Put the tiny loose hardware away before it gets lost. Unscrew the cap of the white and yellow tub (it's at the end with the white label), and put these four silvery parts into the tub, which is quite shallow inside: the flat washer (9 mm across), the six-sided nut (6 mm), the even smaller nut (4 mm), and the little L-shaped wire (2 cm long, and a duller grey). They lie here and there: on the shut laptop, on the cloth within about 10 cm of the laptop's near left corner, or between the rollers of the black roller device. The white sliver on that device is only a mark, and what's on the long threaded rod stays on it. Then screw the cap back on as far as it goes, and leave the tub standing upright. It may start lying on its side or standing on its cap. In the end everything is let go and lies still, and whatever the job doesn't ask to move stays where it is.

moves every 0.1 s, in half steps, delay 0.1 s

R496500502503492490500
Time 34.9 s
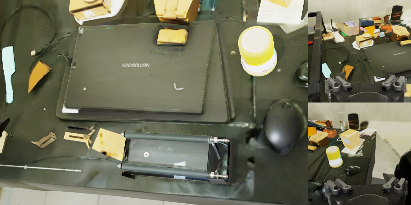C563 R536638289489557581599500513090e516595143 L373636308531558575592500462090e356589160

R492500505506484478500
R481502509509470459500
R473500514512458441500e563448491
R465500515515448433500e572444497
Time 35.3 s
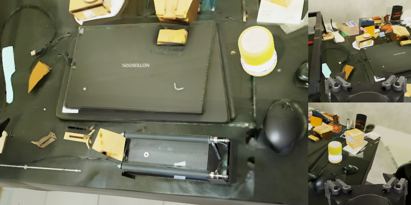C563 R535637291490555583592474528090e521590142 L373636308531558575592500462090e356589160

R461500515515442427500
R463502515515444425500
R461500517517444427500
R461500517517444427500
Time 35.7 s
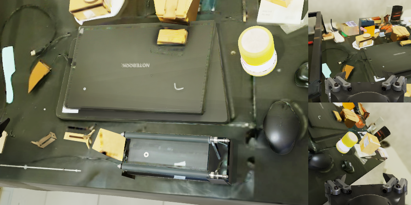C563 R529637296485551584546428552090e536581143 L373636308531558575592500462090e356589160

R461504517517444425500
R457508519519444425500
R454512521519446427500
R452520523521448427500
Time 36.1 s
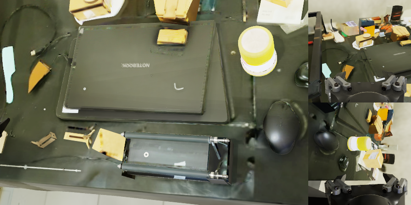C563 R521637300480549585476414545090e549576150 L373636308531558575592500462090e356589160

R454524525523448425500
R454528523523448425500
R454526525523448425500
R454532527523450429500
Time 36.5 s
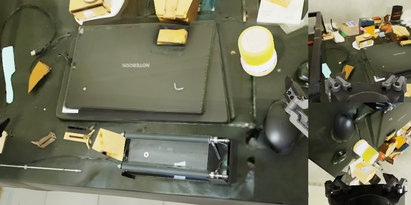C563 R512641306475547584420440510090e563574163 L373636308531558575592500462090e356589160

R456534531523452433500
R461546541518462445500
R462554551515470455500
R468550552512480469500
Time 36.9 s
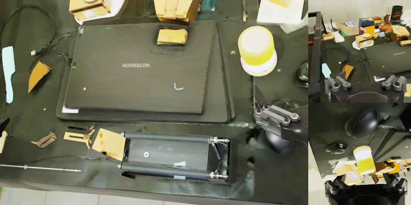C563 R502649313470547583405484474090e571579180 L373636308531558575592500462090e356589160

R474544548508486478500
R486526527503494488500
R497508508
hold
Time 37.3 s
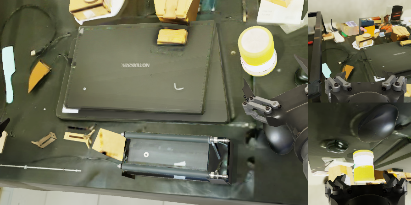C563 R498656320469547583406499466090e568592186 L373636308531558575592500462090e356589160

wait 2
R495510518
R487520535
R482528551
R480534557 Le476478500
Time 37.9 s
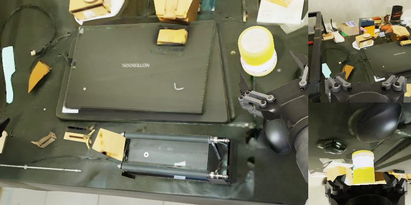C563 R496658325469547583406499466090e565597188 L373636308531558575592500462090e355588160

R484530553 Le472472500
R487526545 L502504496
R494516526500498500460
R497506508500498500460
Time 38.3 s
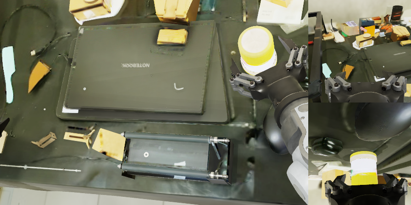C563 R493664335469547583406499465085e560607195 L373636308531558575592500462090e352585160

R502502500500500500460
R500500500500500500460
R500500500500500500460
R500500500500500500460
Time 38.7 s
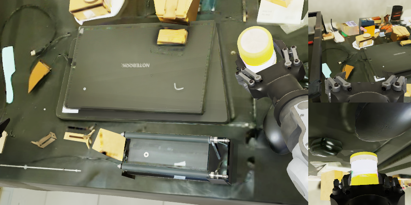C563 R493664335469547582406499465063e559607195 L373636308531558575592500462090e352585160

R500474500 L504498502501510508500
R500446500 L510494505505518514500
R490416503499502510490 L519490509508536529500e423456533
R478402502495506520490 L525490512509550541500e400444553
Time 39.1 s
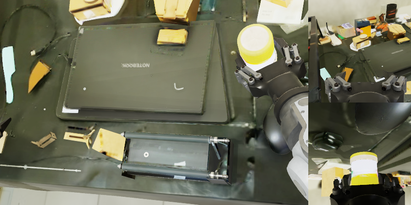C563 R493659334469549582406497466063e560606195 L375635309534559574588509452090e346582163

R454428499483512541490 L529488514512560549500
R434454495474516560490 L531488516514564549500
R424470493465520572490 L531488516517564547500
R424468495462524575490 L527486518519566547500
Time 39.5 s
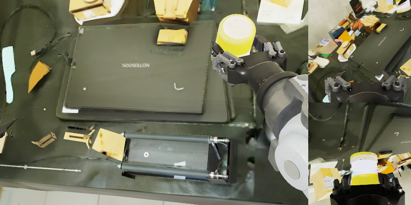C563 R482649333459551576411459480063e554612194 L382632312543565563550541424090e327571177

R420468496462526577490e428552501 L527488520521566544500
R420472494462524577490e436542501 L526488524523568542500
R420478492458524575490 L524492522521570536500
R418484492452526575490 L522490526522572532500
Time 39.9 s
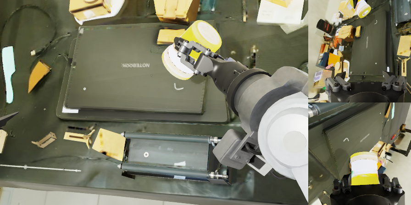C563 R465644330444546569448416514063e538623194 L390629315551570549492561421090e314564195

R415494490447524568490 L516494529524572524500
R415502488441522564490e425530517 L518496529525574518500
R411506488437520562490e442522528 L512502529521574510500
R409512483436516559490 L512504527520576503500
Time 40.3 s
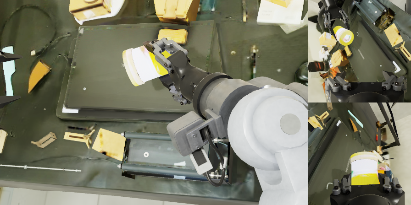C563 R447645327434543561499418557064e520631196 L397628319564572529444569453090e308557216

R405514483434516559490 L510512531521558510500
R446506494461510533490e490506521 L502510522513524509500
R488498505491504507490e533498516 L500504504502506502500
R508500505 L496502502
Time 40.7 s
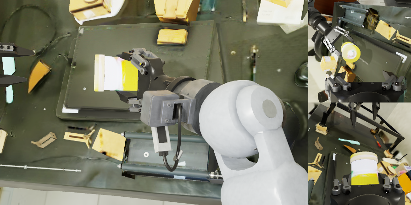C563 R432648323425541552527447581064e510634199 L400629322568572515430570482090e307549234

R496494500
R500494502
R500494502
R500494502
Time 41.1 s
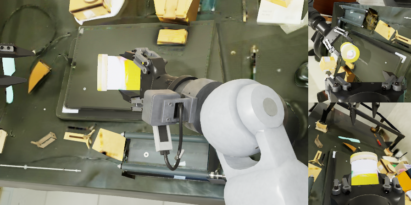C563 R432648324426542552527447581064e513633200 L399629322568572515430569482090e307549234

R500494502
R500494502
R500496502
hold
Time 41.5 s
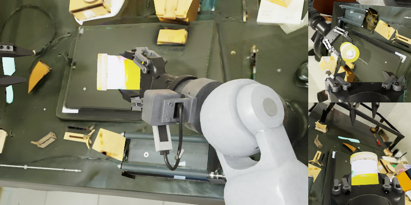C563 R432648324426542552527447580064e513634201 L399629323568572515430569482090e307549234

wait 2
R488500497492492505490 L504504496494496500500
R478502492481486509490 L511510491486494497500
R466508494467478516490e536500587 L521518485478492494500
R451508490456470523490e540496613 L523526484472488494500
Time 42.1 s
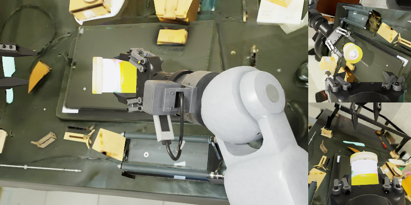C563 R428647321419542541523458588064e513634207 L401630321569571512433570475090e307548236

R453520491455466519490 L526530480470486494500
R449520488452466521490 L524530480470488496500
R458514493461474517490e505484593 L519524481474492496500
R472512498473482512490e523480574 L513518489482492497500
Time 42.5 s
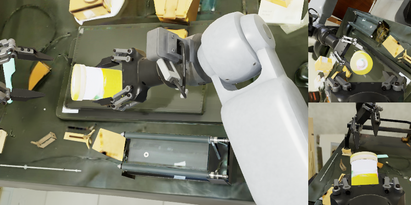C563 R417648317407535507504491599064e516633228 L407634318572569504439566455090e308546243

R492516499486492503490 L504512494490494499500
R498512500 L498508496
L498504500
hold
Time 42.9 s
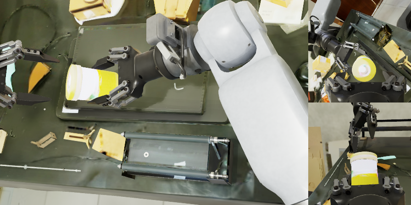C563 R415650317405532499499500600064e518631236 L408636317573569502441563449090e309546246

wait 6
L510512501
L522524506
Re533486514 L528530502
Re545482519 L526530500
R506506500 L514516497500502502460
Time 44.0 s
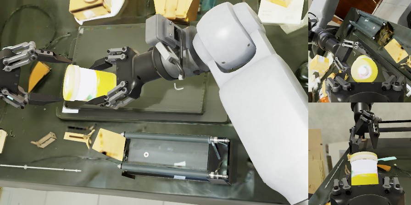C563 R414650317405531499499501600064e521630237 L413641318573569502441563449090e310545251

L504504498500502502460
L502500502500500500460
R504498504 L502498502500500500460
R502498502 L500498502500500500460
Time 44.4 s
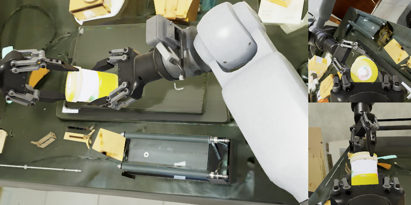C563 R414651317405532499499501600064e524629238 L414642318572569501441562449065e311545253

L500498500502500500460
R502498502502500500516
R502498502502500500516
R502498502502500500514
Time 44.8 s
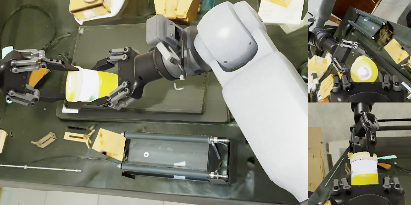C563 R414650317405532499499500600069e524629238 L414643317572570501440562449065e311545253

L502496502
R502504500 L502496502
R502504500 L502496502
R502504500 L502496502
R502504500500504498500 L504494504501504508490
R502504500500508498500 L506492504503510516490
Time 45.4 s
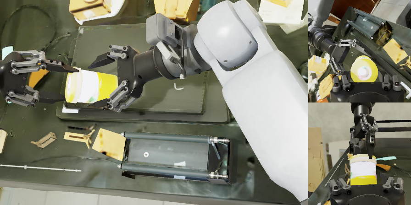C563 R415650318405532500499499600078e524629237 L413643317570571501439561450065e311544254

R500504498498516500500 L516486505508526529490
R500504500498522500500e523502460 L520486505513536543490
R500502498498526500500e524502448 L528480506520550550490
R500502496500528500500 L528480502524560554490
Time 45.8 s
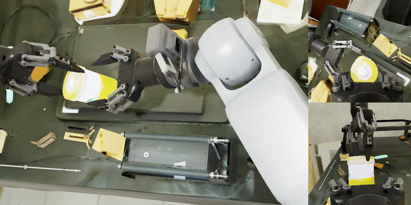C563 R415650319406532513513500599079e526630230 L415642318549587494417545468065e317539265

R498500494500530500500 L526486500524566552490
R500500496498530500500 L526490498524568550490
R498496496500526500500 L520494497519562539490
R496496496500524502500 L519494493514558531490
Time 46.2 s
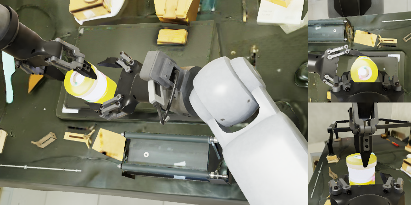C563 R416651320412533535537499593079e525631216 L420640317508600497403509523065e334528287

R496496496500518502500e498500466 L506498500509542519490
R496500496498510500500e507498482 L506498500504528506490e525478514
R498502494498504500460 L498500504502512502490e512482503
R498502496500502500460 L496498502
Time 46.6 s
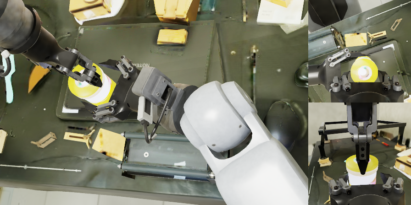C563 R416650320416532543546499589074e524632210 L421640317500600500410500543065e342524293

R498504496500500500460
R500504500500500500460
R500504500500500500460
R500504500498500500460
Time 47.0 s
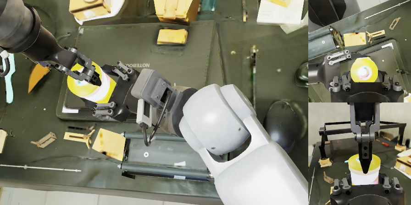C563 R415650320416531544546499589062e524632210 L421640317499600501410499544065e343523293

R500504500
R500504500
R502504500
R502504500
R502504500
R502504500
R502504500
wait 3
L500500502500482500490
L500500502500464500490
L500498502502442500490
L500496502500426500490
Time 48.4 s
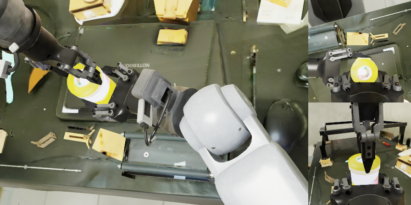C563 R415650319415532543545500589061e524632210 L420640317499600500403499525065e343522293

R500500502502500500460 L500496500500416500490
R500500502502500498460 L500496502500408500490
R500500500500500498460 L500494500500408500490
L500494500500408498490
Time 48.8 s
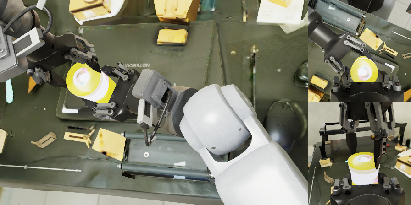C563 R415650320415531543545500589060e524632210 L420639317498600499408498461065e343522293

L500492500500418498490
R500504500 L502490500500426500490
R502506500 L502488502500440500490
L500490502500454500490
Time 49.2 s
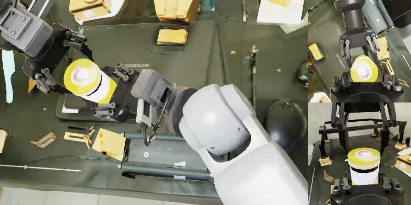C563 R416651320416533543546500589060e524632210 L420637317499600499446498416065e341524292

R496492498 L500496504502476500490e512468497
R496492498 L493498510504496502490
R496492500 L496502504
R496494500 L498500504
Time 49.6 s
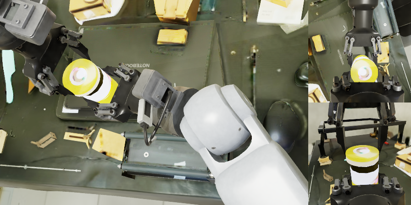C563 R416651320416533543546500589060e524632210 L420637317499600498458498409065e343521292

R498496500 L500500504
R498496498 L500500504
R498496498 L500500504
L500500504
L500500504
L500500504
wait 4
L498478502
L498456502
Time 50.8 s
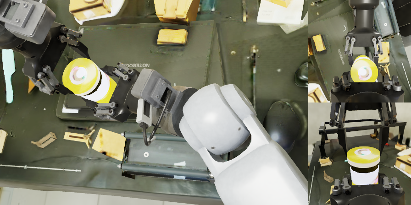C563 R415650320416532543546500589060e524632210 L420636317499600499459498409065e343520292

L496464534500506498490
L494482560500514498490e522460500
L481500601502518500490e537466513
L475504629504524502490
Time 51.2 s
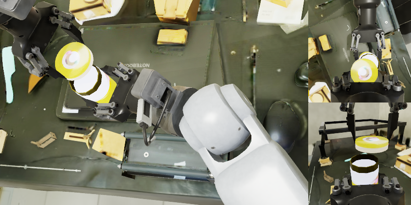C563 R415650320416532543546500589060e524632210 L420631325501600498452498412065e345516291

L474544606502516502490
L483580575500510502490
L488616529498506502490
L493630510
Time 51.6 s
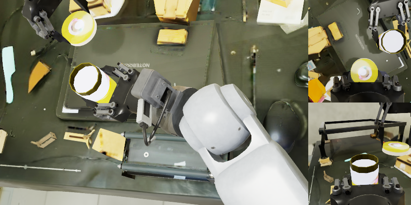C563 R415650320416532543546500589060e524632210 L416641345500600500442500419065e352519298

L495624492
L497608492
L500568498
L498538496
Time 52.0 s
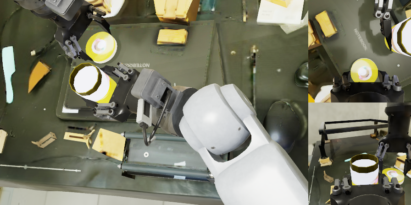C563 R415650320416532543546500589060e524632210 L416664345500600499442499419065e356531304

L500514502
L500504500
hold
L502504500
L502504500
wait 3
L502504500500500500515
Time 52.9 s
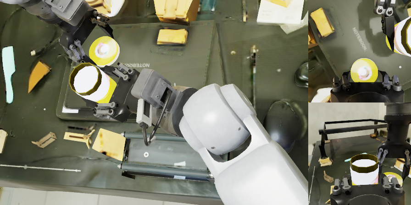C563 R415650320416532543546500589060e524632210 L416667345500600499442499419065e357533304

L502504500500500500515
L500504498500502500513
hold
hold
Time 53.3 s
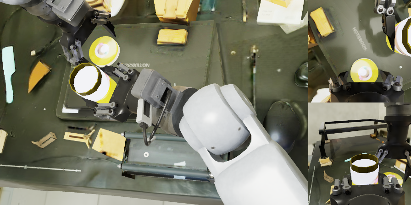C563 R415650320416532543546500589060e524632210 L416667345500600499442499419079e357533304

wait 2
L500478498
L498456498
R519502493 L482444473500516500460
R539502489 L466446445500532500460
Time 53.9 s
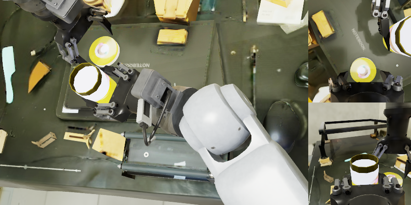C563 R416650319416532543546500589060e525632209 L415662344500600499439499421074e355530302

R530500494 L452456420500542500460
R510496501 L446462412500544500466
R498494500 L463498431498532500478
R498496498 L479530456498518500490
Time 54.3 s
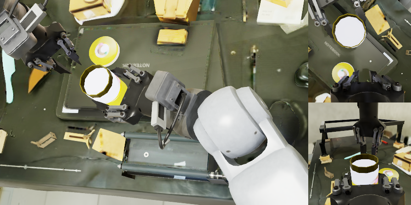C563 R421651318416533543546500589060e527630207 L406654330499600500419500441021e344522294

L490548477498508502500
L495554488
Re510496503 L498532500
Re510496503 L496510500
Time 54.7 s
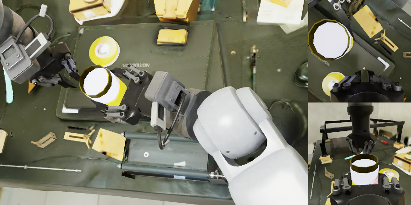C563 R420651318416533543546500589060e528630207 L404662325499600499416499446016e344524294

hold
hold
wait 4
L502508500
L504514498502498498500
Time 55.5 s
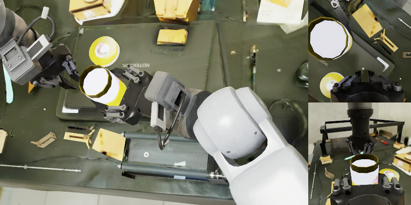C563 R420650318416533543546500589060e529630208 L404663325499600499416498446016e344525295

L504518496
L500520496
L498516498
L498512500
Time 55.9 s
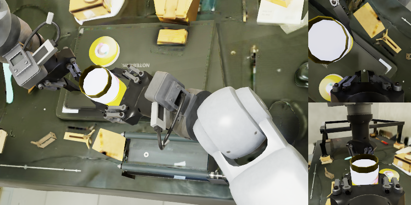C563 R420650318416532543546500589060e529630208 L404666325500600500416500445016e344527296

L500510500
L498508498
L498506498
L498506498
L498506498
L498506498
L498506498
L498506498
L498506498
L498506498
L498506498
L498506498
L498506498498500502485
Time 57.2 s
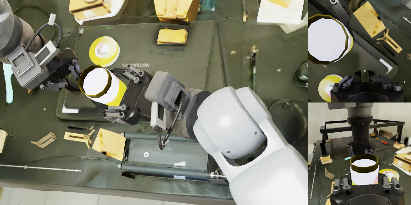C563 R420650318416532543546500589060e529630208 L404667325500600500416500445016e345528296

L498506498498500502485
L500506498500500500493
L500504496
L500504496
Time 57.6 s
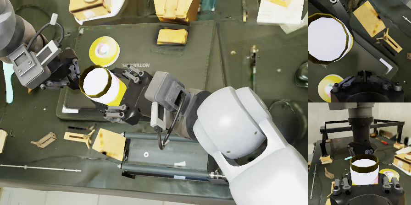C563 R420650318416532543546500589060e529630208 L404668325499600500416499446005e345528297

L500504496
L500482498
L500462498
L504422498
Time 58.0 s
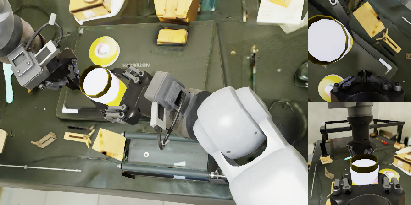C563 R420650318416532543546500589060e529630208 L404666325499600500416499446005e345526295

L508394497
L533388492
L551394484
L572410475
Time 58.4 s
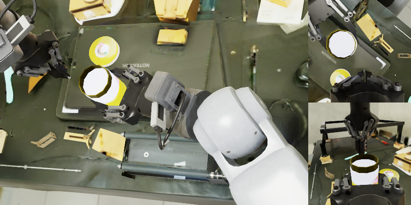C563 R420650318416532543546500589060e529630208 L409643323499600499417499445005e343516290

L582422476
L568462475
L553496482
L527528486
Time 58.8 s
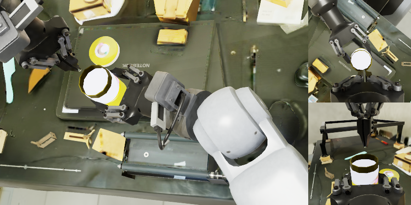C563 R420650318416532543546500589060e529630208 L422634319499600501416500445005e348511291

L511544493
L500530496
L498512496
Le494508502
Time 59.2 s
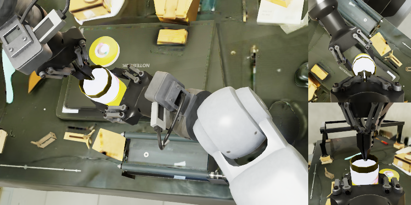C563 R420650318416532543546500589060e529630208 L424639317499600500416499446005e351513295

hold
hold
hold
hold
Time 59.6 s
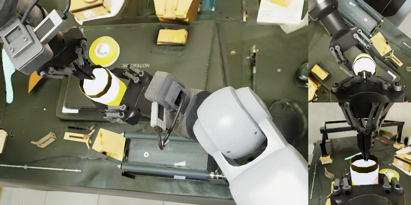C563 R420650318416532543546500589060e529630208 L425640318499600500416499446005e351514295

L498500500500498500517
L500500500500500500517
L500500500498500500513
hold
hold
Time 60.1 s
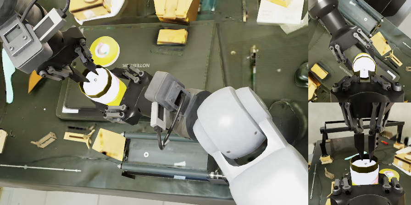C563 R420650318416532543546500589060e529630208 L424640318499600500416499445020e351514295

hold
hold
L500476498
L496452498
L468464506502498498493
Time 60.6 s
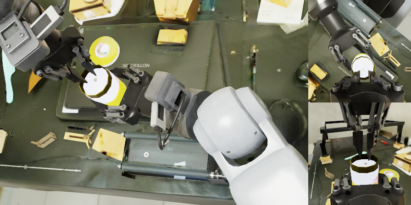C563 R420650318416532543546500589060e529630208 L424637317499600499416498445020e349514293

L435492505502496498493
L396524500500492502495
L380540501500492502500
L372548499498490500500
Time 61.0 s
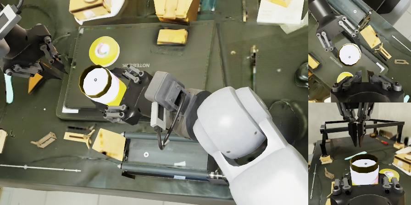C563 R420650318416532543546500589060e529630208 L408637319499600500418499443014e338514284

L374546501498490500500
L377550503498490500500
L379554505500490500500e439552433
L415586504500492500500e470548478
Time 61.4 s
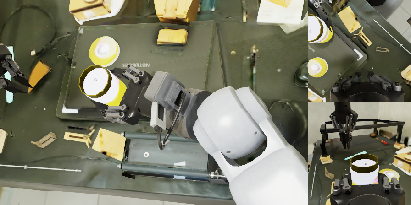C563 R420650318416532543546500589060e529630208 L382647320499600499421499438014e324522272

L456614499
L481602491
L488578493
L496540500
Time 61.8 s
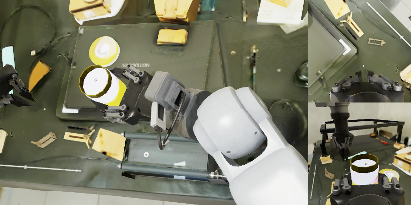C563 R420650318416532543546500589060e529630208 L374666319499600499423499436014e322530273

L498512502
L502500506
hold
hold
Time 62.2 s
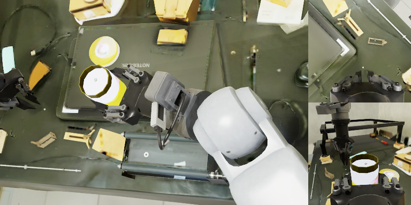C563 R420650318416532543546500589060e529630208 L374669320499600499423498436014e324531276

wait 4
L502510496
L507518490502500498500
L505520490
L503520492
L498516498
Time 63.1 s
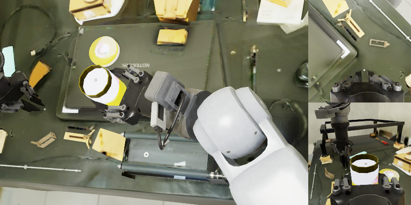C563 R420650318416532543546500589060e529630208 L375673319500600500423500436014e324532277

L498510500
L500506500
L500506500
hold
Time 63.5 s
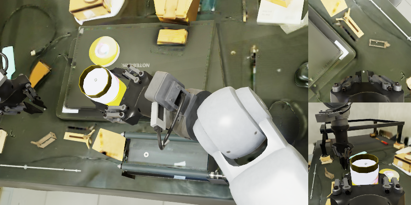C563 R420650318416532543546500589060e529630208 L375675319500600500423500436014e325533278

hold
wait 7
L498504498
L498504498500500500487
L498504498500500500487
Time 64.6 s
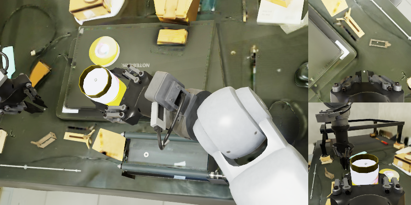C563 R420650318416532543546500589060e529630208 L375675319500600500423500436010e325533278

L498502498500500502495
hold
hold
hold
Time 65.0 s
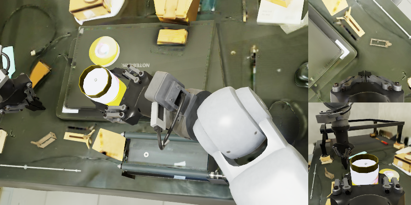C563 R420650318416532543546500589060e529630208 L375675319499600500423500436003e325533278

L500478496
L500454496
L510416503
L518390501
L554394504
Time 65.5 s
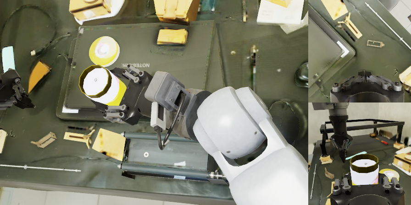C563 R420650318416532543546500589060e529630208 L374663318498600499423498436003e323529274

L584406504
L602424499
L612438500
L615446496
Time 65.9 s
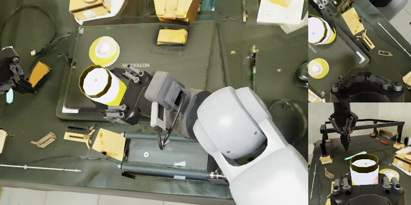C563 R420650318416532543546500589060e529630208 L391646318499600500424499435003e327521275

L613448496
L612448498
L612448498
L592478501
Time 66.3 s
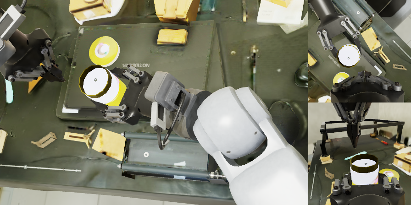C563 R420650318416532543546500589060e529630208 L415635317499600499423499436003e340515287

L572506501e551510544
L538532497e530524532
L516544499
L502530500
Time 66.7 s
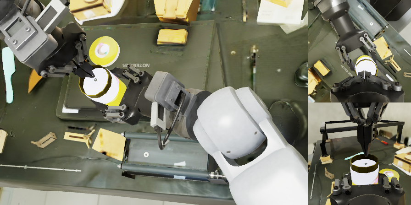C563 R420650318416532543546500589060e529630208 L427637317499600500423499436003e350516295

L500510500
hold
hold
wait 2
L502500500500500498519
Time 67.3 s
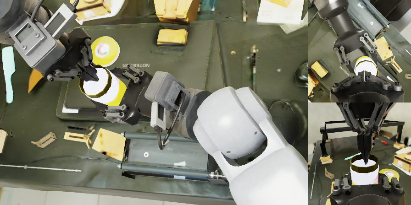C563 R420650318416532543546500589060e529630208 L427640317499600500423499436003e351517296

L502500500500500498519
L500500500500500500514
hold
hold
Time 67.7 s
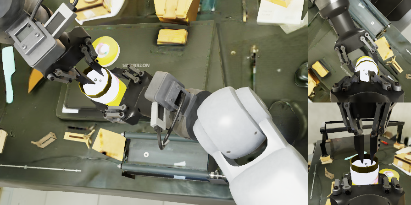C563 R420650318416532543546500589060e529630208 L427640317499600500423499436020e350517296

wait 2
L500476498
L500454498500502500500
R526500498 L511460485500516498500
R550500496 L518480467500530498500
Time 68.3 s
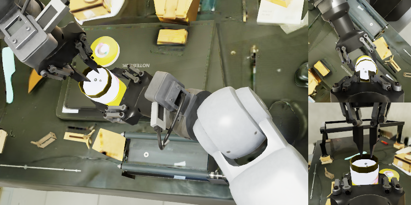C563 R421650318416532543545500589060e530629207 L427635316499600500421499438020e350515295

R589502492 L524506444500546500500
R609500488 L533522430500556500500
R599504493 L536532418498560502500
R573502495 L534532418498562502500
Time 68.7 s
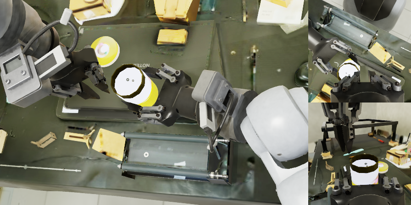C563 R439650316416532543545500589060e539625202 L433636305500600501405500469020e355513297

R534500494 L534532420498560500500
R512502499 L534530422498558500500
L525544438498546502500
L517558455498532502500
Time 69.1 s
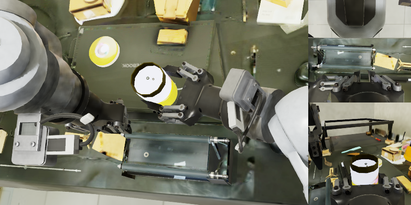C563 R445650315416533543546499589060e543622200 L441643290500600501401499511020e366515302

L504564476496514502500
L499562492
L496536500
L496512498
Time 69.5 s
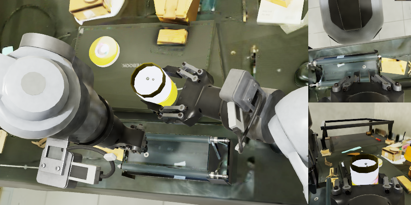C563 R445650315416533543546500589060e543622200 L442654286499600499402499521020e373521307

hold
hold
L498508498
L496518496502498498500
L496522494
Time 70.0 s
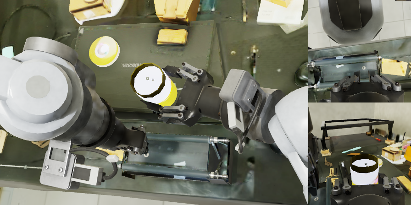C563 R445650315416533543546500589060e543622200 L442656286500600500402499521020e374522308

L497520492
L498514498
L498512500
L500508500
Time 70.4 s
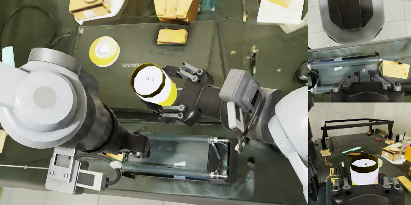C563 R445650315416533543546500589060e543622200 L442659285500600500402500521020e375525309

L500508498
L500504500e496512502
Le496510502
hold
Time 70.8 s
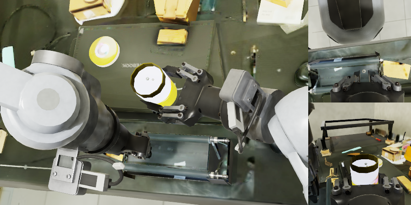C563 R445650315416533543546500589060e543622200 L442660285500600500402500521020e375526309

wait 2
L498502500
L498504500
L498504500500500502480
L498504500500500502480
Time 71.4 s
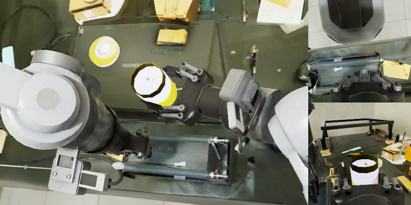C563 R445650315416533543546500589060e543622200 L442660285500600500402500521016e375526309

L500502500500500500490
L500502500500500500494
L498502500500500500494
L498502500500500500494
L498474500
L498446500
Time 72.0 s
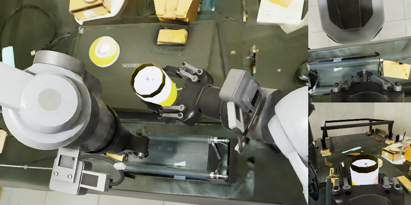C563 R445650315416533543546500589060e543622200 L442660285499600500402499521008e374525309

L510410525
L517390545500500496494
L532398587503500492494
L536416609503500492494
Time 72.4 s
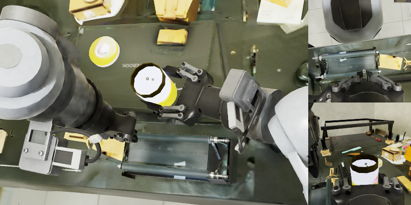C563 R445650315416533543546500589060e543622200 L443643290500600499402501522008e368516304

L533450603502498494494
L528476588502496494494
L515518547
L507546519
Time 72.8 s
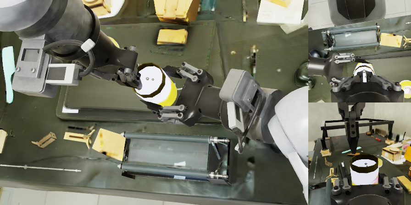C563 R445650315416533543546500589060e543622200 L449634309505600500402504521008e366513302

L498536498
L498512498
hold
hold
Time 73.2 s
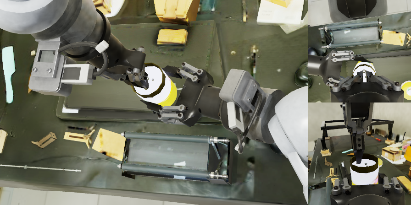C563 R445650315416533543546500589060e543622200 L450640310504600500402504521008e368516304

hold
L500498500500500500514
L500498500500500500514
L500500500500500500511
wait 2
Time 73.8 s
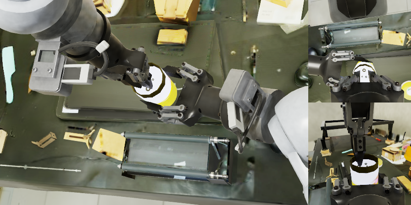C563 R445650315416533543546500589060e543622200 L450640310504600500402504521020e368515304

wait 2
L500476502
L498454502
R526500498 L501462508502484500500
R553500494 L503484508500470502500
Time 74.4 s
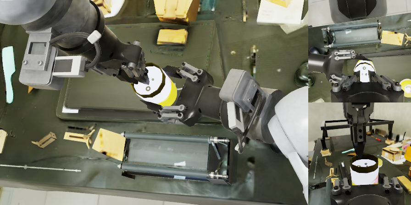C563 R446650315416532543545500589060e543621199 L450634310505600500402505518021e367513303

R593508493 L505512510498456504500
R613508490 L509528519500444504500
R603510493 L507538515498440504500
R579508496 L507540515498438504500
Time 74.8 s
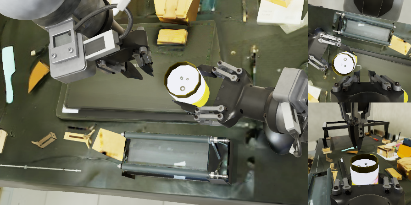C563 R463649313415531543545500589060e550616195 L452637313503600501402503482021e370515304

R540508497 L509540515498438504500
R518508501 L513538515498440502500
R504504498 L513538515498440502500
R502504498 L513538515498440502500
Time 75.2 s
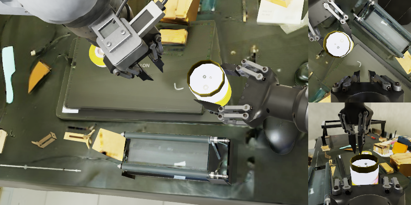C563 R470650313416532543546500589060e553613194 L453645317500600500421500439021e374522308

R502504500 L511548511498456502500
R502504500 L508560507498470502500e525536514
R504504500 L502564500498486500500e529524510
R504504500 L496564502
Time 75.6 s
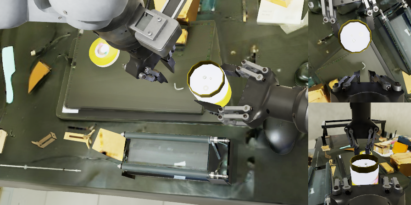C563 R470650312416532543546500589060e553613194 L456655319500600499442499419021e378531311

R502504500 L494538498
R502504500 L496514496
R504504500
R504504500
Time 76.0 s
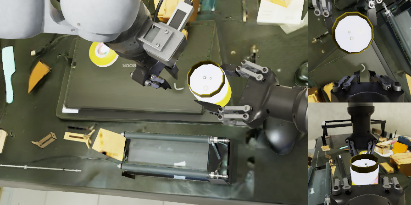C563 R470650312416532543546500589060e553613194 L455661319499600499442499418021e380534312

R502504500
R502504500
R504504500
R504504500
R502504500
R502504500
R504504500
R504504500
R502504500
R502504500
R504504500
R504504500
R502504500
R502504500
R504504500
R504504500
R502504500
R502504500
R504504500
R504504500
R502504500
R502504500 L504510498500506500500
R504504500 L506520494500512500500
R504504500 L504524494500508502500
R502504500 L500520496e522496502
R502504500 L500514498e520490501
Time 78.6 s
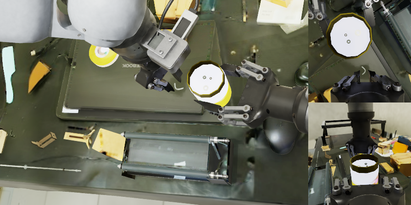C563 R470650312416532543546500589060e553613194 L456665319499600499438499421021e382535312

R504504500 L498510502
R504504500 L500508502
R502504500 L500508500
R502504500 L500506496
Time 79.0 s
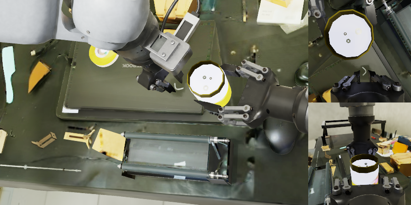C563 R470650312416532543546500589060e553613194 L456667319499600499438499421021e385534313

R504504500 L500502498e510492501
R504504500 L500502498e510492501
R502504500
R502504500 L500502498
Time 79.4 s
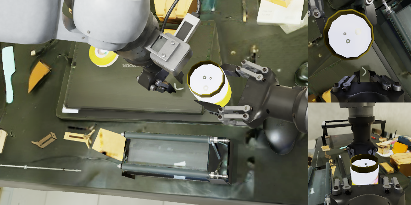C563 R470650312416532543546500589060e553613194 L456667319499600499438499421021e385534313

R504504500
R504504500
R502504500
R502504500 L500502498
R504504500 L500502498
R504504500 L500502498
R502504500 L500502498
R502504500 L500502498
R504504500
R504504500
R502504500
R502504500 L500502498
R504504500
R504504500 L500502498
R502504500 L500502498
R502504500 L500502498
R504504500
R504504500 L500502498
R502504500 L500502498
R502504500 L500502498
R504504500
R504504500
R502504500 L500504498
R502504500 L500506498
R504504500 L500506498500500500480
R504504500 L500504498500500500480
R502504500 L500504496498500500490
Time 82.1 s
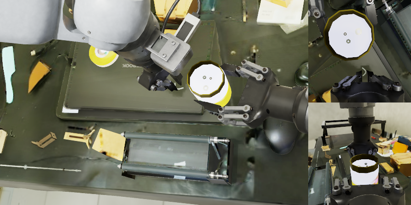C563 R470650312416532543546500589060e553613194 L456667319499600500438499421010e386534313

R502504500 L498504496498500500492
R504504500 L498504496500500500492
R504504500 L498502496500500500492
R502504500 L498480496
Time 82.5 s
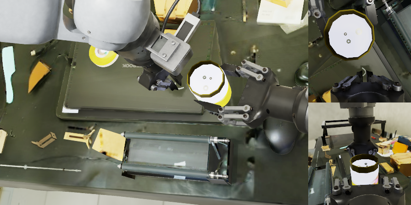C563 R470650312416532543546500589060e553613194 L456667319499600500438499421009e385533312

R502504500 L498460496
R504504500 L502418500e495430484
R504504500 L502390502e492408475
R502504500 L516380499500502494492
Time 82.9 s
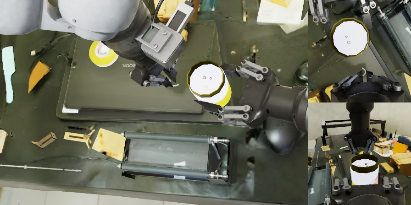C563 R470650312416532543546500589060e553613194 L456656318499600499438498421009e384525310

R502504500 L529384488499502488492
R504504500 L560406472498502474492
R504504500 L585426460497500460492
R502504500 L573472457494500466492e470504494
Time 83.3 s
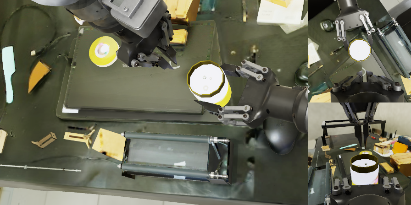C563 R470650312416532543546500589060e553613194 L465635315514599498438507422009e377514306

R502504500 L557508462496502474492e496510504
R504504500 L526536478499502488492
R504504500 L507548486
R502504500 L500532494
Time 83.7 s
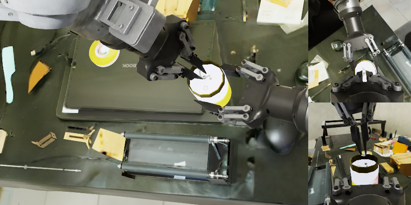C563 R470650312416532543546500589060e553613194 L475637310530595496440516422009e374517306

R502504500 L500510496e508496501
R504504500 Le504490498
R504504500
R502504500
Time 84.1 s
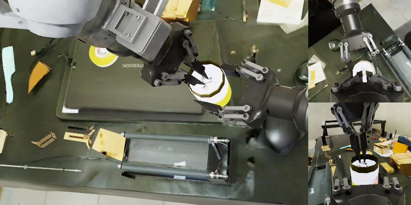C563 R470650312416532543546500589060e553613194 L475639309529595496440515422009e375519307

R502504500
R504504500
R504504500
R502504500
R502504500
R504504500
R504504500
R502504500
R502504500
R504504500
R504504500
R502504500
R502504500
R504504500
R504504500
R502504500
R502504500
R504504500
R504504500
R502504500
R502504500 L500500500500500500514
R504504500 L500500500500500500512
R504504500 L500500500500500500509
R502504500
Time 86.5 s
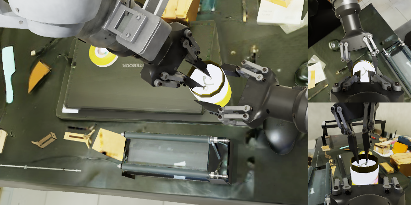C563 R470650312416532543546500589060e553613194 L475639309529596496440515422019e375518307

R502504500
R504504500
R504504500
R502504500 L490476503
R502504500 L479452507
R504504500 L450466528
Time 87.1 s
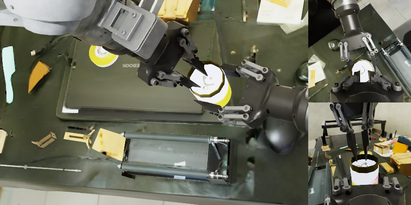C563 R470650312416532543546500589060e553613194 L474637310529596495440515422020e373517306

R504504500 L422494547
R482504503 L391522562500496504500e440490474
R460504505 L385532570499496508500e450496476
R423500508 L378538575501496518540
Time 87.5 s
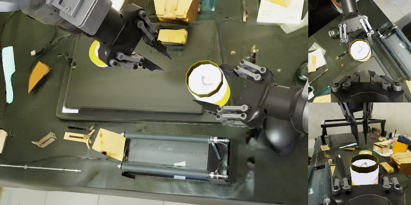C563 R468651313416533544546500589060e552614194 L457636319528596495439514422020e363513301

R403498513 L380538576502494522540
R391496512500500502490 L384534576504494524540
R393496512 L380536576502494526530
R393498512 L391546570502496524518
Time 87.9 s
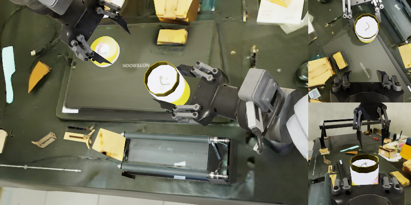C563 R448651316416533544547500588060e543621199 L433644334512599497440505420068e360513299

R393496512 L397560565503496520507e505532516
R393498512 L433570535501496514500e505544520
R395500512498500500490 L471570514500496506500
R417502510e444526528 L494542502
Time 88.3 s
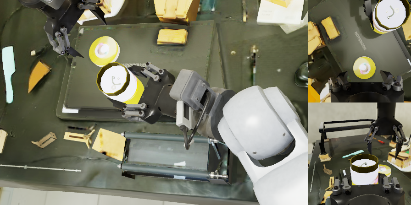C563 R426650318416532544547500588060e532628205 L416655344500600499441500419080e361518302

R437502505 L496514500
R471506506
R492506501
R504506502
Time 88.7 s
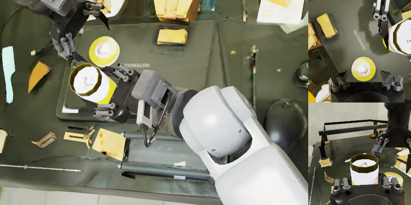C563 R416650319416532544547501589060e524632209 L416659344500600499442499419080e362521304

R502506502
R502506502
R502506500
R502504500
R502504502
R502504502
R502504500
R502504500
R502504500
R502504500
R502504500
R502504500
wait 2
L498516500
L496530500
L496538498
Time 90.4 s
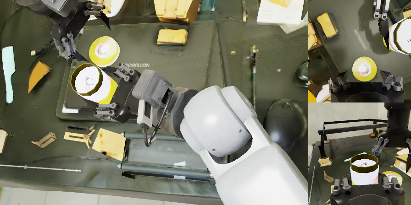C563 R416650320416533544547501588060e525632209 L416661345500600499441499419080e362523304

L498540498
L498524498
L498508498
L500500502500502502460
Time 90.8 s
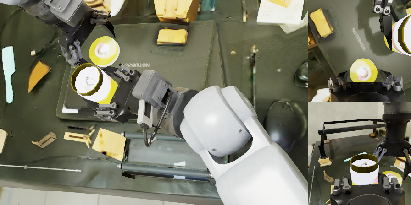C563 R416650320416533544547501588060e525632209 L415666344500600499442499419080e363526306

L500500502500502502460
L498500500500500500460
L498500498500500500460
L498500498500500500460
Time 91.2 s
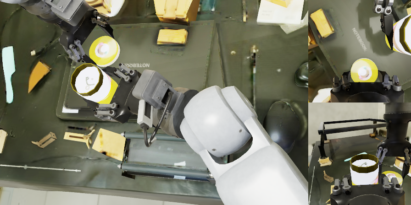C563 R416651319416533544547501588060e525632209 L416666345500600499441499419065e364526306

L498500500500500500460
L498474500
L498450500
L500408502
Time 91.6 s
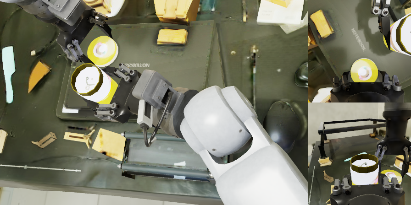C563 R416651319416533544547501588060e525632209 L415662344499600499441499419065e362522304

L500380500
L506368498502498500490
L507372488500494500490
L514408445500482500490e461458455
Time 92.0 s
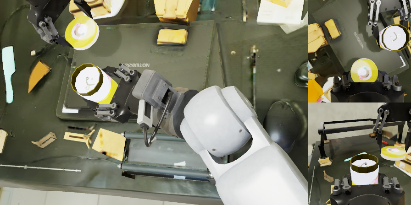C563 R416651319416533544547501588060e525632209 L415640343499600498442498419065e358511297

L519442409502470500490e457472459
L525474377498468500490
L526484384500468500490
L518510419498482500490
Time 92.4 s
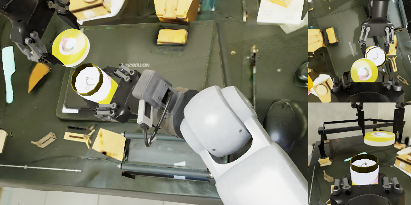C563 R416651319416533544547501588060e525632209 L419629326499600499463499407065e352505290

L509530455498494500490e520486503
L501524482e524482504
L492508493
hold
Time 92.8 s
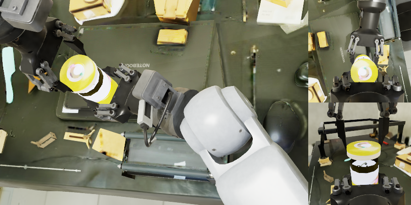C563 R416651319416533544547501588060e525632209 L421633318499600498468498405065e353504290

hold
hold
L502508500500498500507
L504518500500496500500
L502524496e529488510
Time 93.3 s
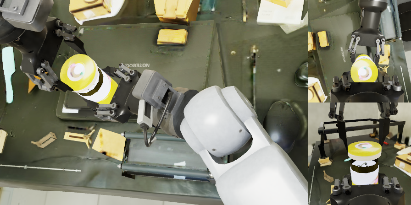C563 R416651319416533544547501588060e525632209 L421634318499600499469499405065e353504290

L502524496e538478507
L494522502
L496524500
R498496500 L500522496e534484506
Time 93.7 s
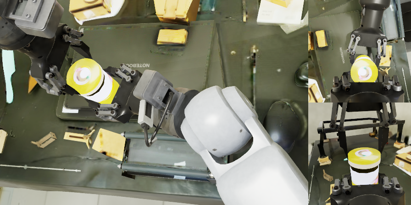C563 R416651320417533544547501588060e525631209 L421639318499600499470499405066e358502292

R498496500 L500518496e544472503
R498496500 L498510498
R498494500 L498508498
R496492500 L500508498498512500500e536476499
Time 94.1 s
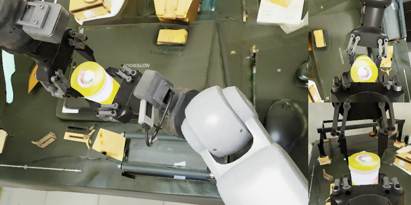C563 R417652320417534544547501588060e525631209 L421641318499600499470499405066e364499293

R496492500 L500508498498524500500e546470497
R496490500 L496504498500534502500
R494488500 L496502496500538500500
R494488500 L496502496500546500500
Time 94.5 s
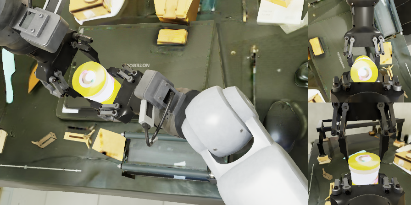C563 R417652320417534544547501588060e525631209 L422642318500600499452499413066e370496293

R494488500 L496502496500554502500
R494488500 L496500496498552502500
R494490500 L496498496498550502500e500498498
R496490500 L498500498500528500500e494504500
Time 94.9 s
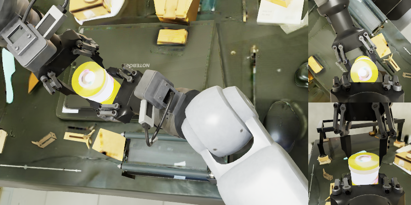C563 R417652320417534544547501588060e525631209 L422642318499600499422499438066e373494292

R498494500
R498496500
R498494500
R498494500
R498494500
R498494500
R498494500
R498496500 L500500498498514500490
R498496500 L498498498498528500490
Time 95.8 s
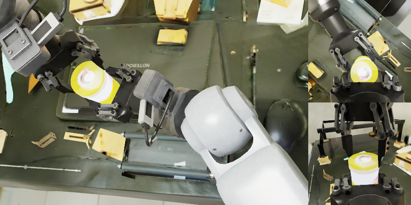C563 R416652320417534544547501588060e525631209 L422642318499600499416499445065e372493292

R498496500 L498498498500550500490
L500498498500568500490
L500500496500570500490e490506501
L500500498500570500490e482512505
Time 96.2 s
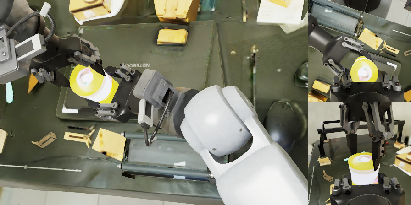C563 R416651320416533544547501588060e525632209 L421641317498600500400498491065e372493291

L502502496498562500490
L500502496498552500490
L502502498500538500490
L502504498500528500490
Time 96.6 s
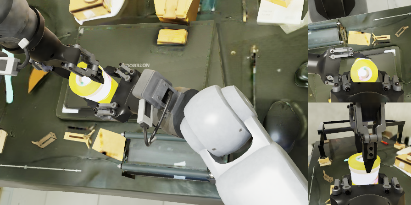C563 R416651320416533544547501588060e525632209 L421641317498600500404498527065e370494292

L500504496498528500490
L500502496498528500490
L500502496500528500490
L500500500500500500490
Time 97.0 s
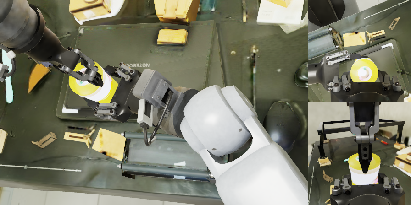C563 R416651320416533544547501588061e525632209 L421641317498600501412498547066e369495292

L500500500500500500490
L502500502502508500490
hold
hold
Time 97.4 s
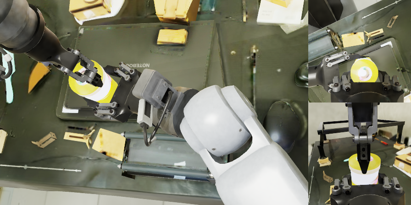C563 R416650320416533544547500588060e525632209 L421641317498600501413498548066e369495292

hold
L500500500500502500526
L500500500500500500526
R502502502 L500500500500498500519
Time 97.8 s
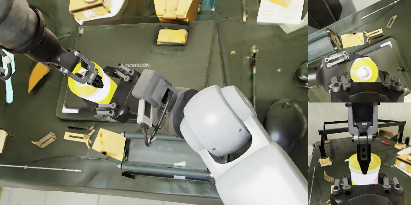C563 R416650319416533544546501589060e525632209 L421641317498600501413498550078e369495292

R504502502 L500500500500498500505
hold
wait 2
L500472502
L500444502
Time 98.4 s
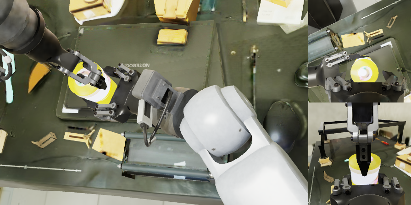C563 R416650320416533544546501589060e525632209 L421640317498600500413498549090e368494290

L470416504
L436404499
R527502508500508498490 L432426499
R555502514500514498490e526488476 L442452498e467468435
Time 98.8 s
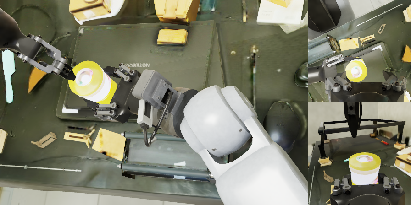C563 R417651320417533545548500588060e525631208 L412624317497600501413497549090e360487279

R597502523500524500490e533482454 L468478496e505468462
R624500531500532500490 L486492501
R636502532500534500490
R634500532502532500490 Le530480494
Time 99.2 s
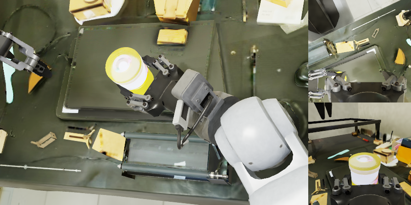C563 R438651325427533559563501577060e530628199 L407620316498600501413498549090e358482272

R636502532502534500490 Le543474493
R636502532500534500490 L496498502
R634502532500534498490
R636500534500534498490e483494465 Le532482494
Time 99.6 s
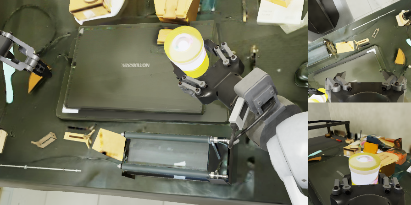C563 R466652332444533576580501559060e532624188 L407620316498600501413498549090e363479271

R618526527500528500490e481500479 Le543478493
R603554523500522500490 L494500502
R565576513498510500490 L496500502
R536576507 Le530486494
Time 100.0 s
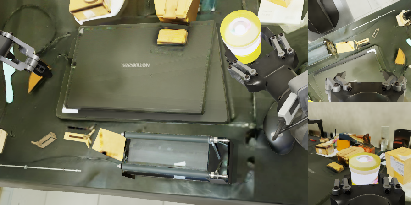C563 R490660338459533585590500544060e530624185 L407620316498600501413498549090e369476270

R514554505 Le537484493
R504534502 L494498502
R498514502
R498512498
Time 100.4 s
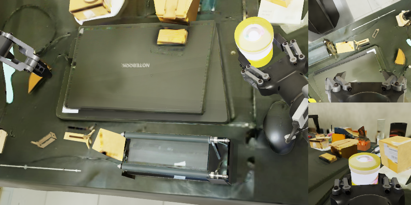C563 R492666339458532585590500544060e530625186 L407620316498600501413498549090e372475270

R498512498
R498512498
R498512498
R498512496
R498512496
R500510498
R500510498
R498512496498500500522
R498512496498500500522
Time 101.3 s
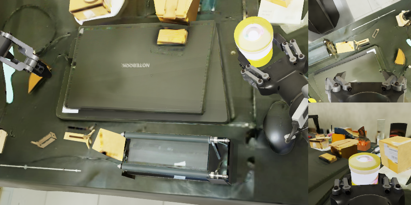C563 R492666339458532585590500544062e530625186 L407620316498600501413498549090e372474269

R500510498498500500519
R500506498498500500506
R500504498
hold
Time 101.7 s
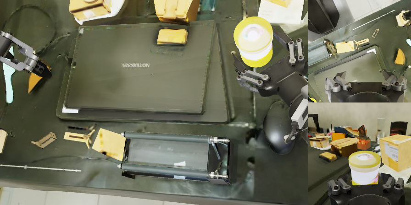C563 R492667339458533585590500544081e530625186 L407620316498600501413498549090e372474269

hold
R507490486
R514480473
R525462454
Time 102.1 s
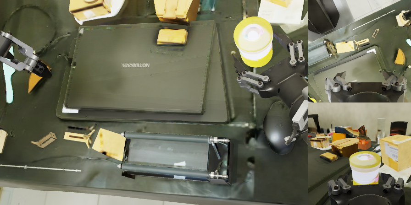C563 R493665336458533585590501544081e531623182 L407620316498600501413498549090e372474269

R530448442
R530434440
R528424442
R521436457
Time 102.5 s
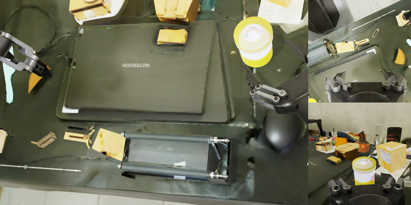C563 R498654326458533585590501544081e534616173 L407620316498600501413498549090e372474269

R514454471
R507478484
R502494494
hold
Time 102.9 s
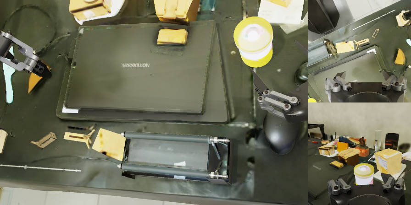C563 R501646321459533585590500544081e536611167 L407620316498600501413498549090e372474269

hold
hold
hold
hold
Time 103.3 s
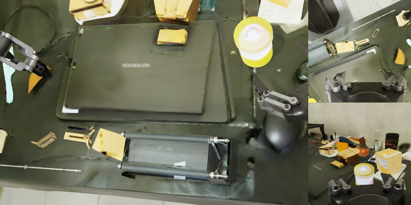C563 R501646321458533585590501544081e536611167 L407620316498600501413498549090e372474269

hold
hold
hold
hold
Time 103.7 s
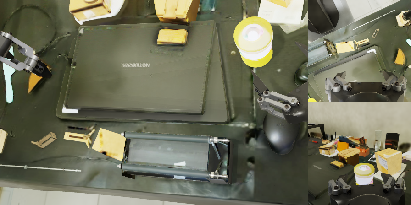C563 R501647321458533585590501544081e536611167 L407620316498600501413498549090e372474269

hold
hold
hold
hold
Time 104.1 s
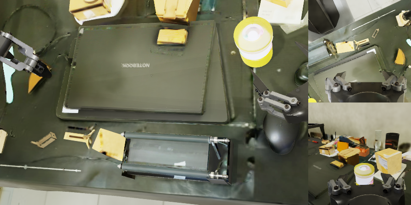C563 R501647321458533585590501544081e536611167 L407620316498600501413498549090e372474269

done
